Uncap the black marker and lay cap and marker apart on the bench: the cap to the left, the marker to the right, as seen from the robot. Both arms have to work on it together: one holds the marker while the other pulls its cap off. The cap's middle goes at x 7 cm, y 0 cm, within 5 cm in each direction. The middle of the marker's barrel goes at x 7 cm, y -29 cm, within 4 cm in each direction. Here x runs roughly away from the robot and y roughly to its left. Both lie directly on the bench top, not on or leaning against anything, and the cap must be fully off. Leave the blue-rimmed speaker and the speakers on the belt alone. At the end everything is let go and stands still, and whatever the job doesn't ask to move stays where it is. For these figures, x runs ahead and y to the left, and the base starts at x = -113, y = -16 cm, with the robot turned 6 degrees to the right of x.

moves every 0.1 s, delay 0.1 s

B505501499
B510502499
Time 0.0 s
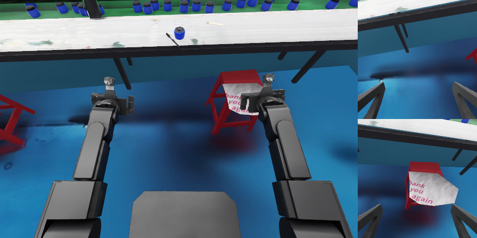C561 R572631352509550586599485499099e577611234 L434635351491553584599515501099e427611234

B514503499
B518504500
B520504500
B521505500
B521505500
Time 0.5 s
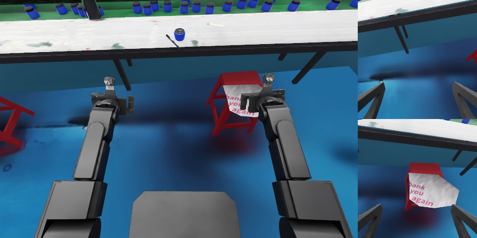C561 R572631352509550586599485499099e577611233 L434635351491553584599515501099e427611233

B521505499
B521505499
B520505500
B520505500
B520505500
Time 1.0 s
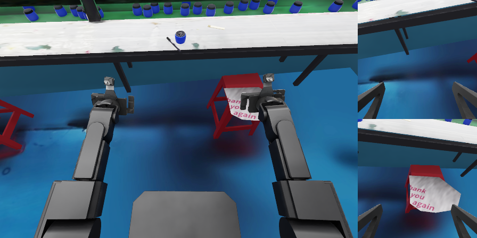C561 R572631352509550586599485499099e578611233 L434635351491553584599515501099e427611233

B520505500
B520505500
B520505500
B520505500
B521505500
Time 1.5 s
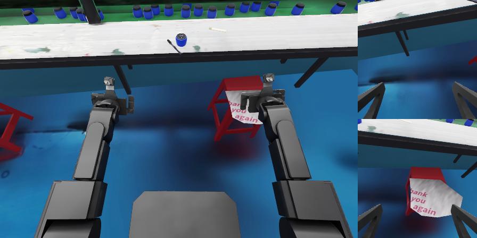C561 R572631352509550586599485499099e578611233 L434635351491553584599515501099e427611233

B521505500
B521505500
B521505500
B520504500
B520504500
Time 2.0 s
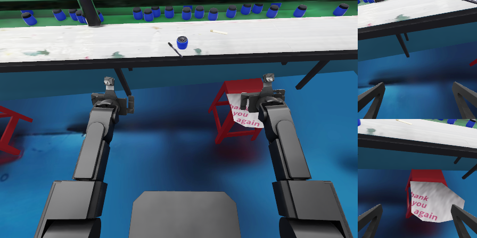C561 R572631352509550586599485499099e578611233 L434635351491553584599515501099e427611233

B520505500
B520505500
B520505500
B520505500
B520505500
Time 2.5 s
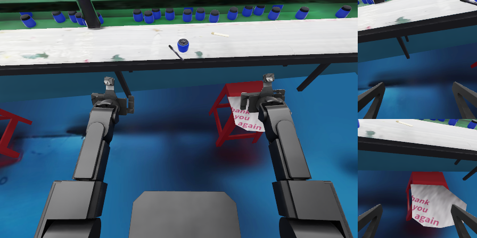C561 R572631352509550586599485499099e577611233 L434635351491553584599515501099e427611233

B521505500
B521505500
B521505500
B521505500
B520505500
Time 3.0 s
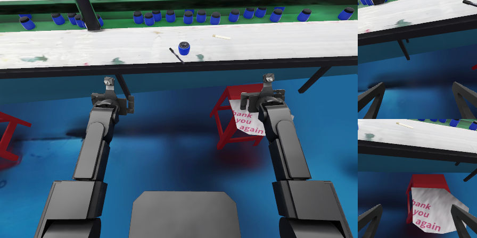C561 R572631352509550586599485499099e577611233 L434635351491553584599515501099e427611233

B520505500
B520505500
B520505500
B520505500
B520505500
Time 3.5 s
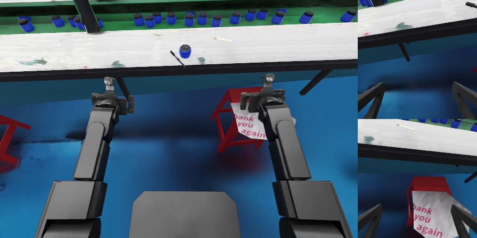C561 R572631352509550586599485499099e578611233 L434635351491553584599515501099e427611233

B520505500
B521505500
B521505500
B521505500
B521505500
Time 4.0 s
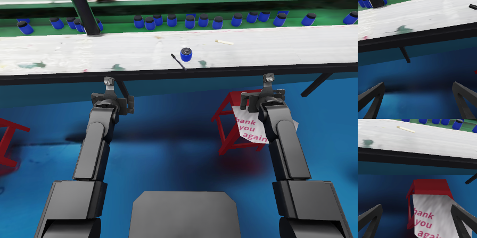C561 R572631352509550586599485499099e578611233 L434635351491553584599515501099e427611233

B520504500
B520504500
B520505500
B520505500
B520505500
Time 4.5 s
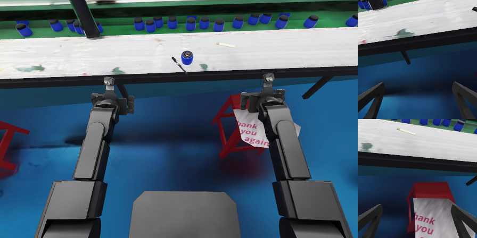C561 R572631352509550586599485499099e578611233 L434635351491553584599515501099e427611233

B520505500
B520505500
B521505500
B521505500
B521505500
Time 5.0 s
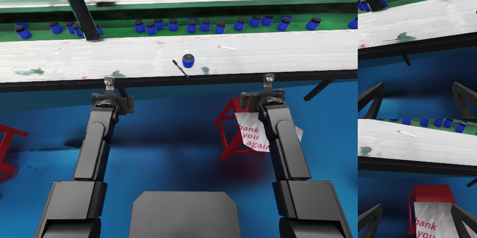C561 R572631352509550586599485499099e577611233 L434635351491553584599515501099e427611233

B521505500
B520505500
B520505500
B520505499
B520505500
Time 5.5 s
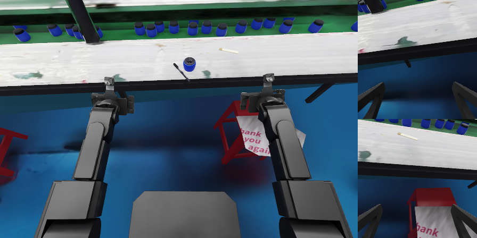C561 R572631352509550586599485499099e577611233 L434635351491553584599515501099e427611233

B520505500
B520505500
B520505500
B521505500
B521505500
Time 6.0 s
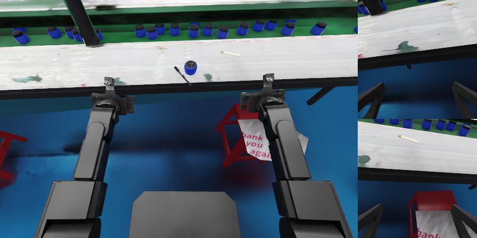C561 R572631352509550586599485499099e578611233 L434635351491553584599515501099e427611233

B521505500
B521505500
B520504500
B520504500
B520504500
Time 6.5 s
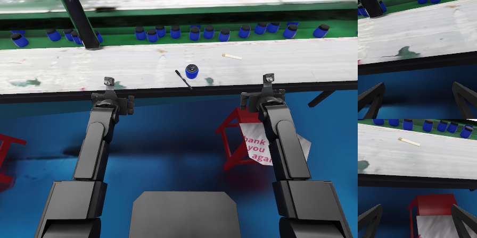C561 R572631352509550586599485499099e577611233 L434635351491553584599515501099e427611233

B520505500
B520505500
B520505500
B520505500
B521505500
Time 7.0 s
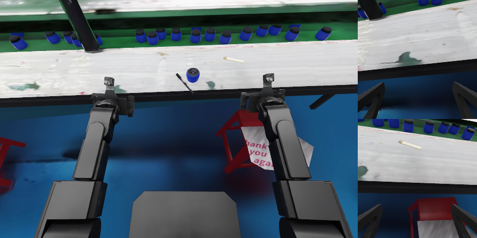C561 R572631352509550586599485499099e577611233 L434635351491553584599515501099e427611233

B521505500
B521505500
B521505500
B520505500
B520505500
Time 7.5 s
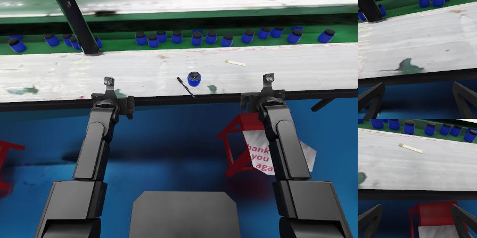C561 R572631352509550586599485499099e577611233 L434635351491553584599515501099e427611233

B520505500
B520505500
B520505500
B520505500
B520505499
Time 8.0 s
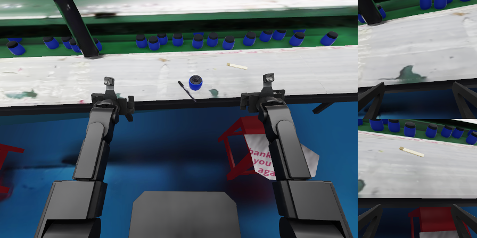C561 R572631352509550586599485499099e578611233 L434635351491553584599515501099e427611233

B520505500
B521505500
B521505500
B521505500
B521505500
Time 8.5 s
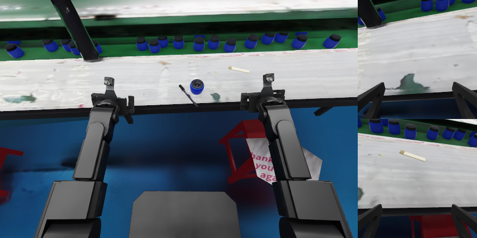C561 R572631352509550586599485499099e577611233 L434635351491553584599515501099e427611233

B520505500
B520505500
B520505500
B520505500
B520505500
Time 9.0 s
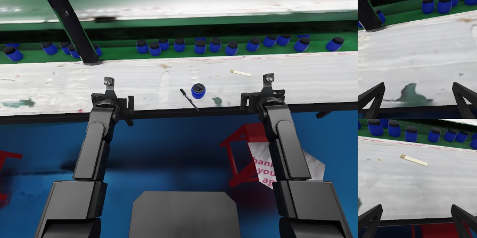C561 R572631352509550586599485499099e577611233 L434635351491553584599515501099e427611233

B520505500
B520505500
B521505500
B521504500
B521504500
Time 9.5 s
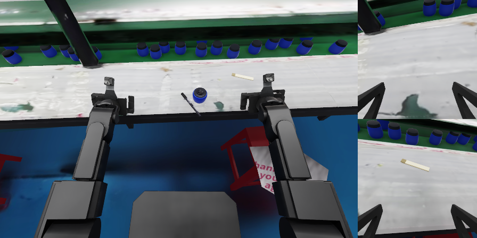C561 R572631352509550586599485499099e578611233 L434635351491553584599515501099e427611233

B521505500
B520505500
B520505500
B520505500
B520505500
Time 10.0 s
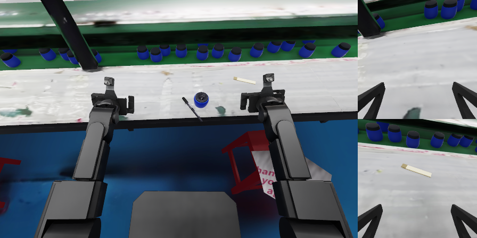C561 R572631352509550586599485499099e577611233 L434635351491553584599515501099e427611233

B520505500
B520505500
B520505500
B521505500
B521505500
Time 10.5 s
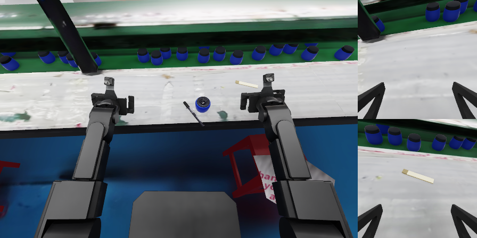C561 R572631352509550586599485499099e577611233 L434635351491553584599515501099e427611233

B521505500
B521505500
B520505500
B520505500
B520505500
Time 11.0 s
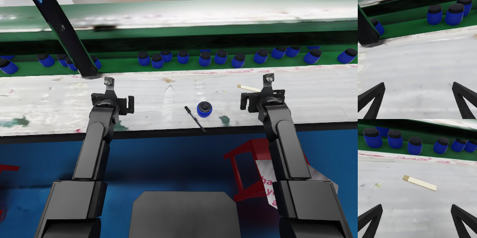C561 R572631352509550586599485499099e578611233 L434635351491553584599515501099e427611233

B520505500
B520505500
B520505500
B520505500
B521505500
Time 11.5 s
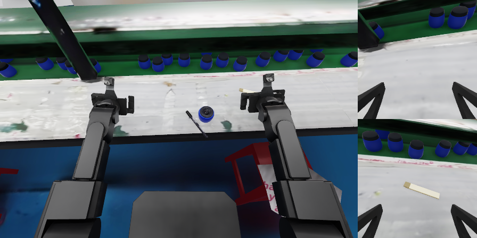C561 R572631352509550586599485499099e578611233 L434635351491553584599515501099e427611233

B521505500
B521504500
B521504500
B520505500
B520505500
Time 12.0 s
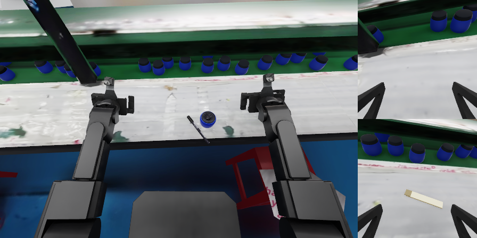C561 R572631352509550586599485499099e577611233 L434635351491553584599515501099e427611233

B520505500
B515504500
B511503500
B506502500
hold
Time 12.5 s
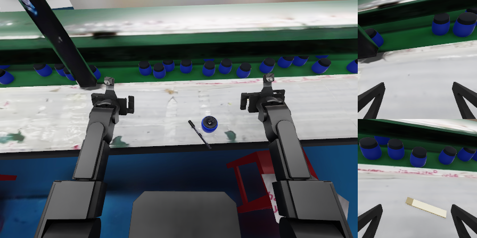C561 R572631352509550586599485499099e578611233 L434635351491553584599515501099e427611233

hold
hold
R495498496498499500500 L503498498500503500500
R491498492496498500500 L507497497500506499500
R483495487494495499490 L511495494500511498490
R477496482491494498490 L512495490499515499490
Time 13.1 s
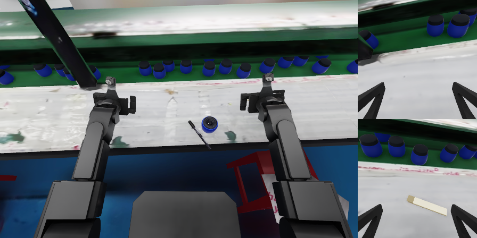C561 R570632349507556582599485502095e577611233 L438634350500553585599512492094e425610233

R472495479490493498487 L512495488499516500486
R469492478490492499492 L514494489500517499492
R480492486495495499500 L509496493500510500500
R479493485494495499492 L506497492499510501492
R472497478489493499492 L516496489499516499492
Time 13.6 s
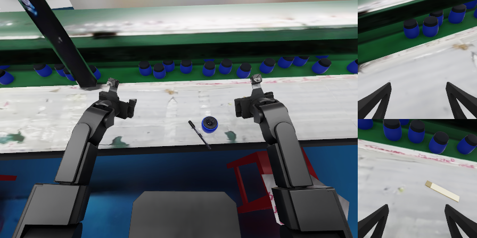C561 R560631340502570571598483514077e577611231 L445632346523554581594509468077e416607231

R476495486495494500495 L507497492500510500500
R475495486494495501491 L506497494500510500492
R472499478489494500491 L516497490499516498492
R474495486494495501500 L506498494499510500500
R474496485494494501495 L504497498500509501495
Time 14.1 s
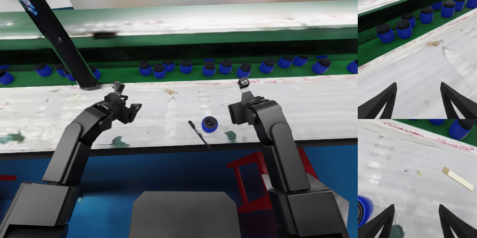C561 R549630332497580560595484526063e576611231 L452631341542554573585507447064e410604232

R473500478489493500495 L514496495500515499495
R477497486494495501500 L507497497500510500500
R474497486494495501495 L503499498499510500495
R472500479489494500495 L512500493499515499495
R475497487494494501500 L505500498500509500500
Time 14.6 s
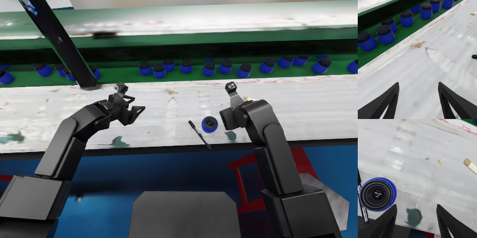C561 R540632322495590542593488536054e572612232 L460629337560552561569504428054e405601236

R474497487495494501500 L505500498499509499500
R475500481490494499500 L512500493498515499500
R476498487493495501500 L505500498499510501500
R476497490495495502492 L503499500500508500492
R481498489494495500492e572467558 L507501495499510499492
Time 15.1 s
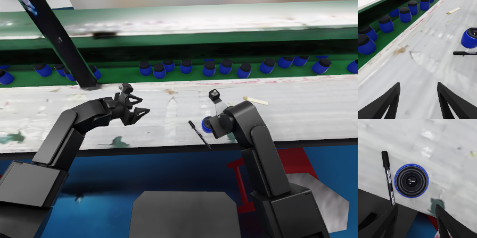C561 R526633314486595528591501541050e572611236 L465629335571551548555502416050e402598243

R493499490496490492495 L507501497499510499500
R497498495499493495500 L502499500500506500500
R486498492498495500500 L500501500499505501500
R486500489496497500500e509485525 L501501497499506500500
R489498493497496499500e510482529 L501500500500505500500
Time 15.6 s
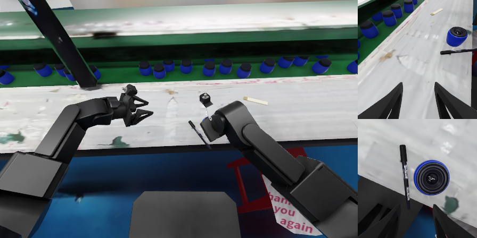C561 R521635309489598519587500549046e589601253 L470629332578550537542500409046e401596247

R499495501499496497500 L500500501500504500500
R498498497 L500501500499504501500
R495500494498497499500 L499501500499503501500
R495500494497498500500e504489515 L499500500500503501500
R497498498498498499500 L499500499500503501500
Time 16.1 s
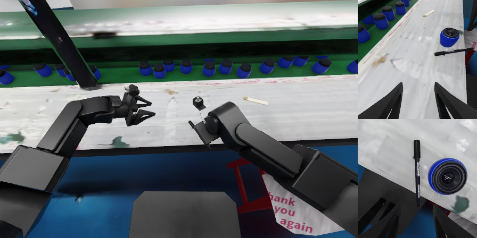C561 R519635307490598514585501552046e591597262 L472629331582549531536499407046e401595250

R501497501 L498500501
L496500502
L495500502
L495500502
L496500502
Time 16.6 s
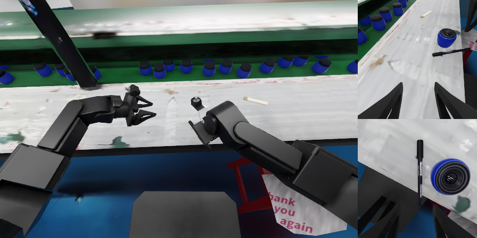C561 R519634307491599514585500553046e591595264 L472629331582549530534499406046e401595251

L497500502
R501498501
R501498501
hold
hold
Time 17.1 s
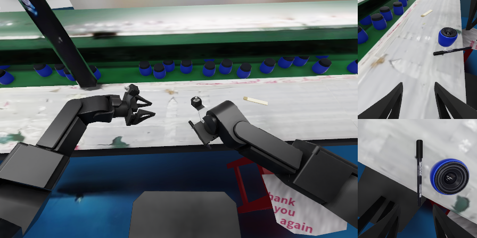C561 R519634307491599515584500554046e592595264 L472629331582550530534500406046e401594251

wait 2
R503509497
R506518495
R510526492
R511531488498500499500e511495497
R509527490e510492502
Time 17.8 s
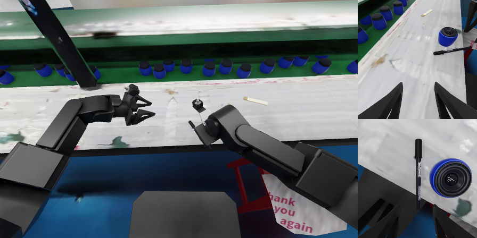C561 R519640305487598516584503554046e594595263 L472629331582550530534500406046e401594251

R510521496499499496500
R504514504
R503513502
R502510500
R501510499e500495507
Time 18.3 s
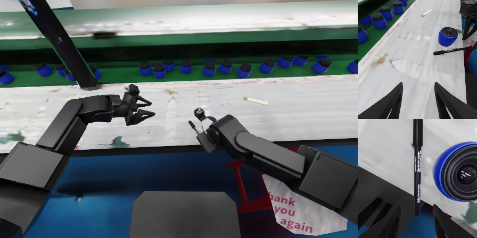C561 R522646305490598516584500555046e596593263 L472629331582550530534500406046e401594251

R500511499e500494509
R504511502
R505511504
R504511503
R503509502
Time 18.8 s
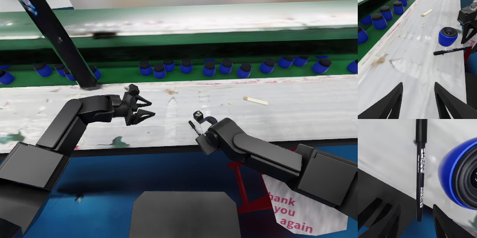C561 R522650304490598515584500555046e596592265 L472629331582550530534500406046e401594251

R502506500
R500504499e500497504
R500504499e499497504
R502503502
R503502503
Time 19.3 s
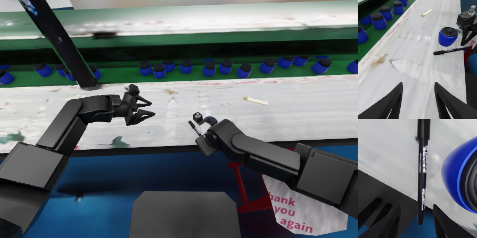C561 R521651303490598514583501555046e596592266 L472629331582550530534500406046e401594251

R503502502
R502501501
hold
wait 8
R501500501500500500460
R501500501500500500460
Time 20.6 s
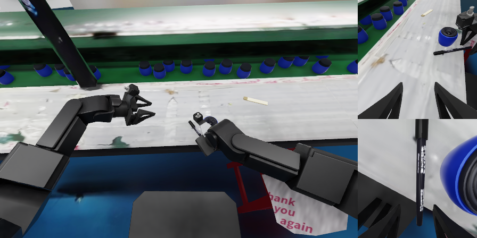C561 R523651305490598515584500554031e596592266 L472629331582550530534500406046e401594251

R498500498499500500469
R494500495499499501490
R494500495499499501491
R496499496499499501491
R496499497500499501491
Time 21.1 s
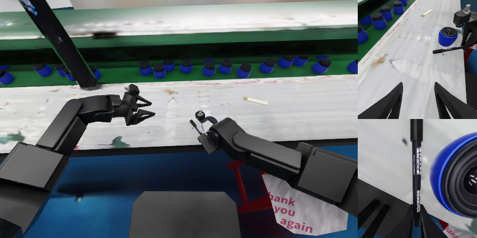C561 R524651306491598516584499554010e596591266 L471629331582550530534500406046e401594252

R495490497499498501491 L501500500500501500500
R494481496499496501491 L502500501500502500500
R493472497500495501491 L504499502500503500500
R494465502503495501491 L506499503500503500500
R496464507504495501491e508480520 L508500503500504499500
R499466509503495501491e509476523 L511500503500505499500
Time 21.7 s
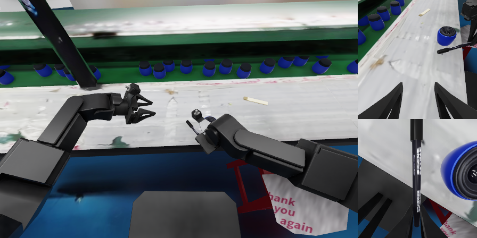C561 R520642303490599512580501559010e597588270 L472629332583550526529500404046e401593255

R502474513502491500491 L512500504500505499500
R502483513502490501491 L516498504500506498500
R505491518502487500491 L519499504499507498500
R506494524502484500491e508471522 L520499505499507499500
R510495533502485498491e507466526 L520499505500507499500
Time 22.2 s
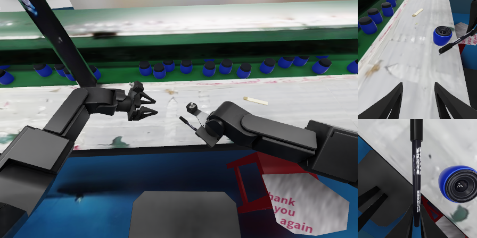C561 R518635307483598509563504578010e599579279 L476629334584551517520500402046e403591262

R514495536503485497491 L521499504500508498500
R511498534502486498491 L521499504499507498500
R511499532501485498491 L519499505499506499500
R510497534501485498491 L518499503500506498500
R508495536502486499491 L517499503500506498500e506490520
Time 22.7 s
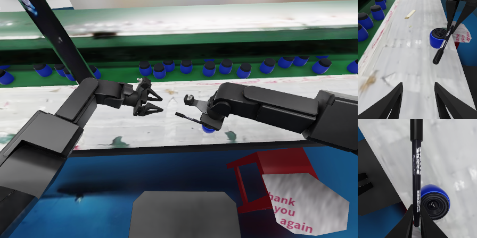C561 R521634320483598504534501594010e599567289 L481629336586551508508501400046e407588271

R504496532502487499491 L516499501499505499500e505489518
R502497527501489499491 L511499501499504500500
R501497522501491500491 L509498501499503498500
R502497515501496500491 L507500500
R502497513501496499491 L509499500
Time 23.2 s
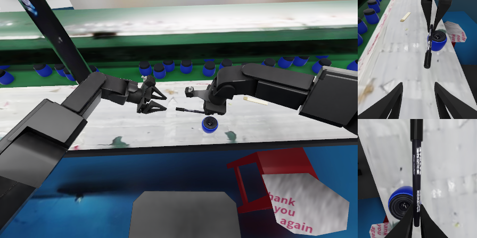C561 R523633330483599502515501599010e596560295 L483630338586551502503500400046e408584277

R500497511501494500491 L511498499
R499496515502495500491 L512497499500502498500e502494508
R500495515502496500491 L512497499500503498500e502493509
R500496512502497499491 L508497498
R500496512502496499491 L505498501
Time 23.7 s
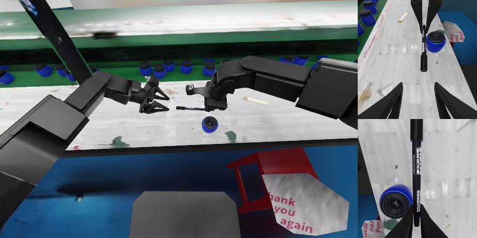C561 R523633334483599500505501600010e593558298 L486629337587550500500500400046e408583279

R499496511501495500491 L506499500
R499496511 L506498500
R500496509 L505498500e501495505
R500497505 L504498500e500495505
R499497504 L504497499
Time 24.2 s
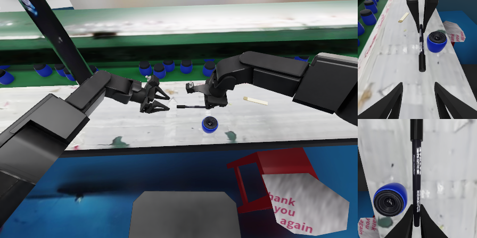C561 R523633335483599499501501600010e592556300 L487630337586550499499500400046e408582280

R499497504 L500498500
R499497504
R498497503
R499497502
R499498501
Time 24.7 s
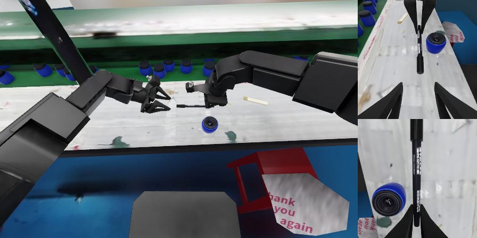C561 R523633336483599500501500600010e592556300 L487630337587550500500500400046e408582280

hold
hold
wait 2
L508502499500501500494
L514504499500501500494
L524504498500501500489
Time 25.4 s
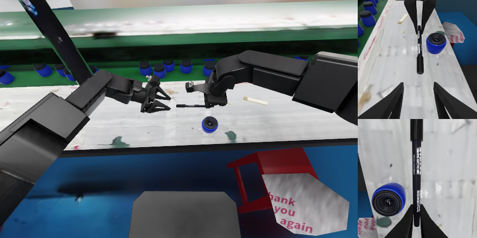C561 R523633336483599500501500600010e592556300 L487630337587550500500500400040e409582281

L531505497500501500493
L533503496499502498494
L526503495
L517503497
L513502497
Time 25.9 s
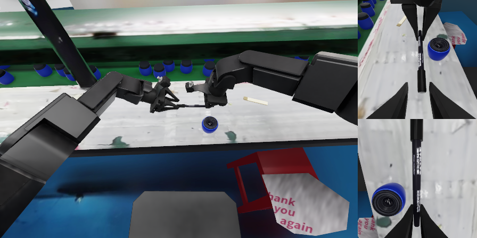C561 R523633336483599500501500600010e592556300 L496631338586550500500500400030e413584282

L512500497
L511500496
L510501497
L510500497
L510501497
L509501497500501499469
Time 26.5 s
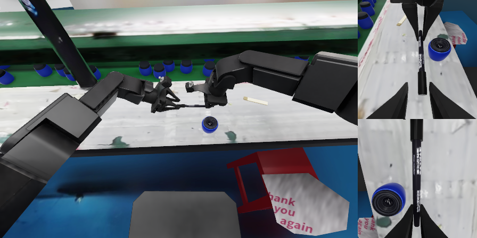C561 R523633336483599500501500600010e592556300 L497631338586550500500500400030e414584282

L507501497500500500469
L503501498500500500484
L502500499500500500488
L501500499500500500488
L502500499500500500488
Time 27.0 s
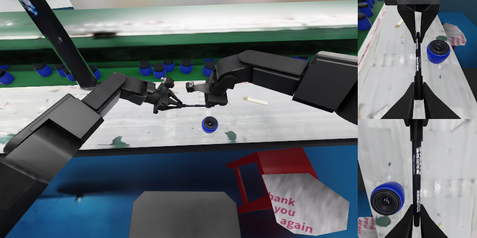C561 R523633337484599500501500600010e592556300 L498632337587550499499500400013e415584282

R500500499 L500500499
L498500499
R501500499 L494500499
R502500500 L490500500
R504499500 L483500500
R505499500 L480500501
R506499501 L479501501
R507500501 L477502502
R508501501 L475502502
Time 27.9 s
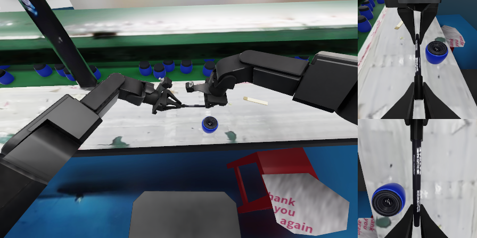C561 R522633336482598500500500600010e592556300 L497631336588547499499500400013e414584282

R509501501 L473502503500499503490
R512501501 L473503503500499503490
R513502501 L471504504500498504490
R512502501 L475503504501498504490
R510502501 L483501504501499503490
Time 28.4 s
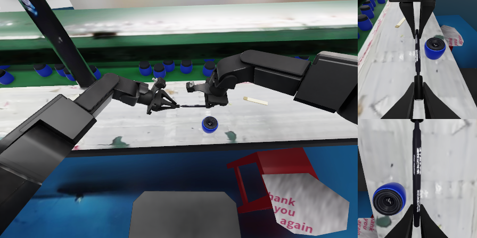C561 R523632336482598500500500600010e592556300 L492631336588547499499499400013e411583281

R508501501 L486501503
R509501502 L486501503
R509501502 L487501503
R507501501 L487501503
R505501501 L491499503
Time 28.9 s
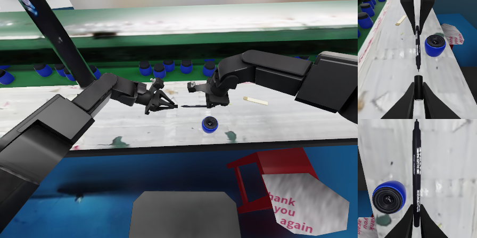C561 R524632336482598500500500600010e593556299 L489632336587549499499500400013e410583281

R502500501 L496499501
R502500501 L499498501
L499498501
L499498502
L499498501
L500498501
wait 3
R506503503 L495502502500497500490
R512505506 L489504504500493500490
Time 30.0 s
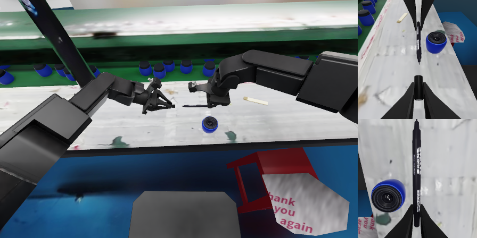C561 R525633337483598500500500600010e594555299 L488632337587550501500500400013e408583279

R522510511500503500491 L479509504499487499490
R529512515500505500491 L474512502499484498490
R533514516500505499491 L472517499498484499490
R533514517500505499491 L475513501499484499490
R524511512500504500491 L483507502500488498490
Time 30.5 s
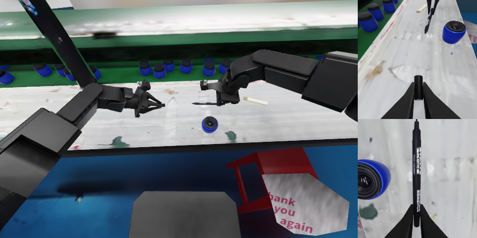C561 R538638343482598501505499600010e595555298 L475638342583551524527501404013e403586270

R522512511500504499491 L485507500499488498490
R521514510 L484508503499484498490
R514510508 L489506498499490498490
R506513504 L491511495499496499490
R497515501 L491511500500497499490
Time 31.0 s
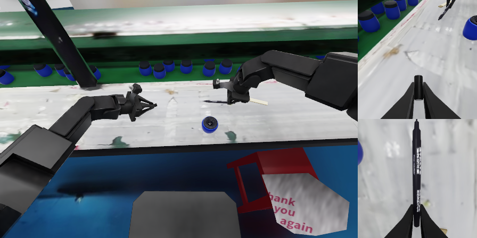C561 R548644348483599503509498600010e595555298 L469640343579549537543500410013e401589263

R496515500 L489515501499496500490
R493513496 L492517499498497500490
R492510495 L497515498
R491508496 L500514498
R491507497 L503513497
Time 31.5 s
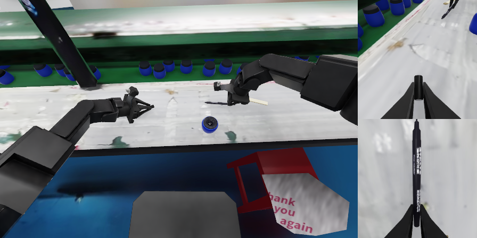C561 R550648349484599503510498600010e593556299 L465646344577549540546500411013e401589262

R490507496 L503510499
R491508496 L505508500
R491509496 L507508500
R491507496e494508499 L509506500
R491505495e496507498 L510504499
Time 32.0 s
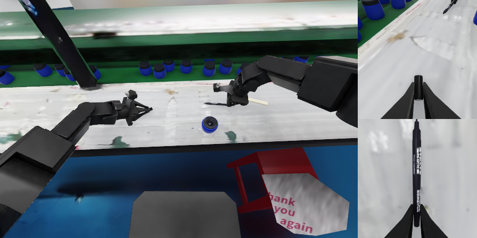C561 R550651349485599503508498600010e592557299 L463649344576550540547500412013e401589263

R489503496 L510503499
R490502497 L509503499
R490502497 L509503499
R490502497 L507502498
R491502497 L504502498
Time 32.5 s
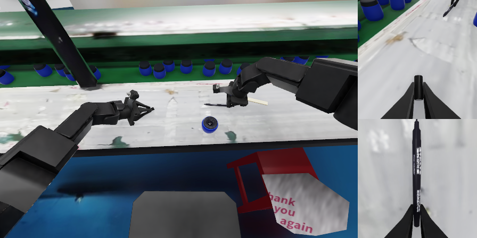C561 R548651349484599503508499600010e592558299 L465649344577549540546500411013e402590264

R495501498 L501502498
R498500499 L501502498
R499500499 L501502499
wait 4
R500500499500501500523 L500500499500500501520
R500500499500501500523 L500500499500500500520
R499500499500500501518 L500499499500500500517
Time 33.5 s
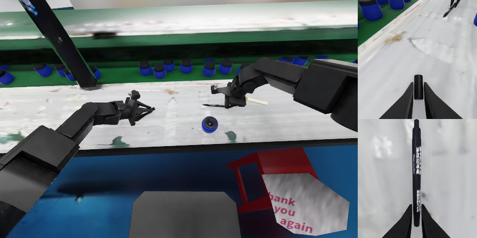C561 R547651349484599503509499600028e591559299 L466650344577550540546500411029e403590264

L499498500
L499497501
L499497500
L499498500
R501492500 L499491500
R501484500 L499483500
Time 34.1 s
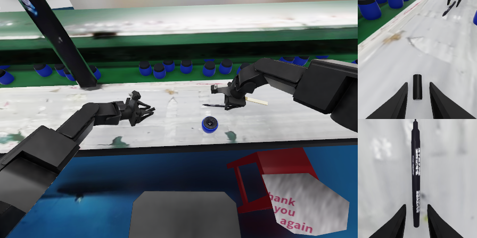C561 R547651348484599502509499600030e592558298 L466650344576551539546499411031e402590263

R501471501 L496469500
R504460504 L491458501
R506455508502500501509 L481457502503500500508
R504454511503500501509 L478461501503500500508
R502465510503500501508 L482472499502500500507
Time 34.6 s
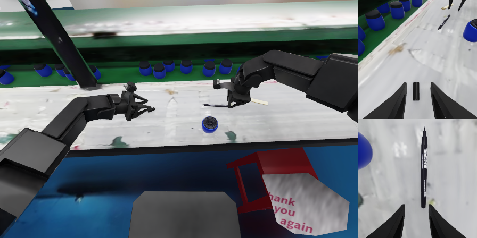C561 R548638346484599499509502600038e598555297 L464635343577550539546498411038e398589259

R502474506503499501500 L485480499
R503484505 L491488499
R503488506 L493493501
R503490507 L495495501
R503490507 L494496501
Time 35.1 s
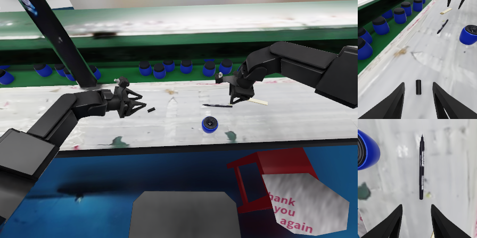C561 R548635346483599500508501600041e600552296 L461631342577550539546499411040e395587258

R503490507 L495495501
R502492505 L494495501
R501496502 L495496501
L497498501
L499498501
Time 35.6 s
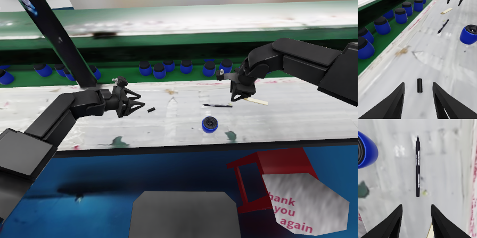C561 R548632348483599502509500600041e601551296 L460631342577550540546499411040e394586257

hold
hold
hold
hold
hold
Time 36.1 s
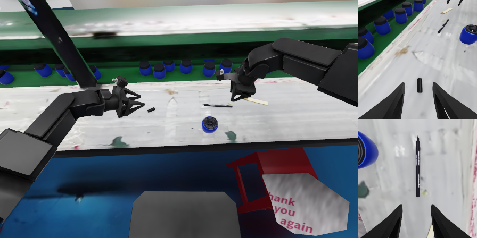C561 R548632348483599502509500600041e601551296 L460631342577550540546499411040e394586257

hold
hold
hold
hold
hold
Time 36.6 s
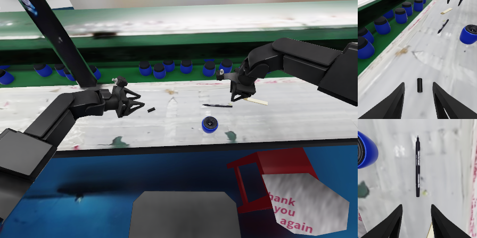C561 R548632348483599502509500600041e601551296 L460631342577550540546499411040e394586257

hold
hold
hold
hold
hold
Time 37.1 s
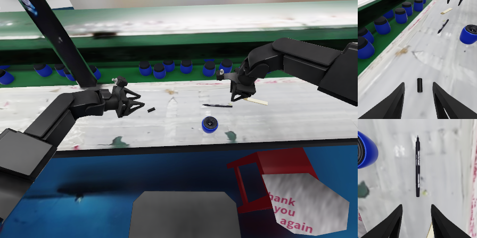C561 R548632348483599502509500600041e601551296 L460631342577550540546499411040e394586257

done
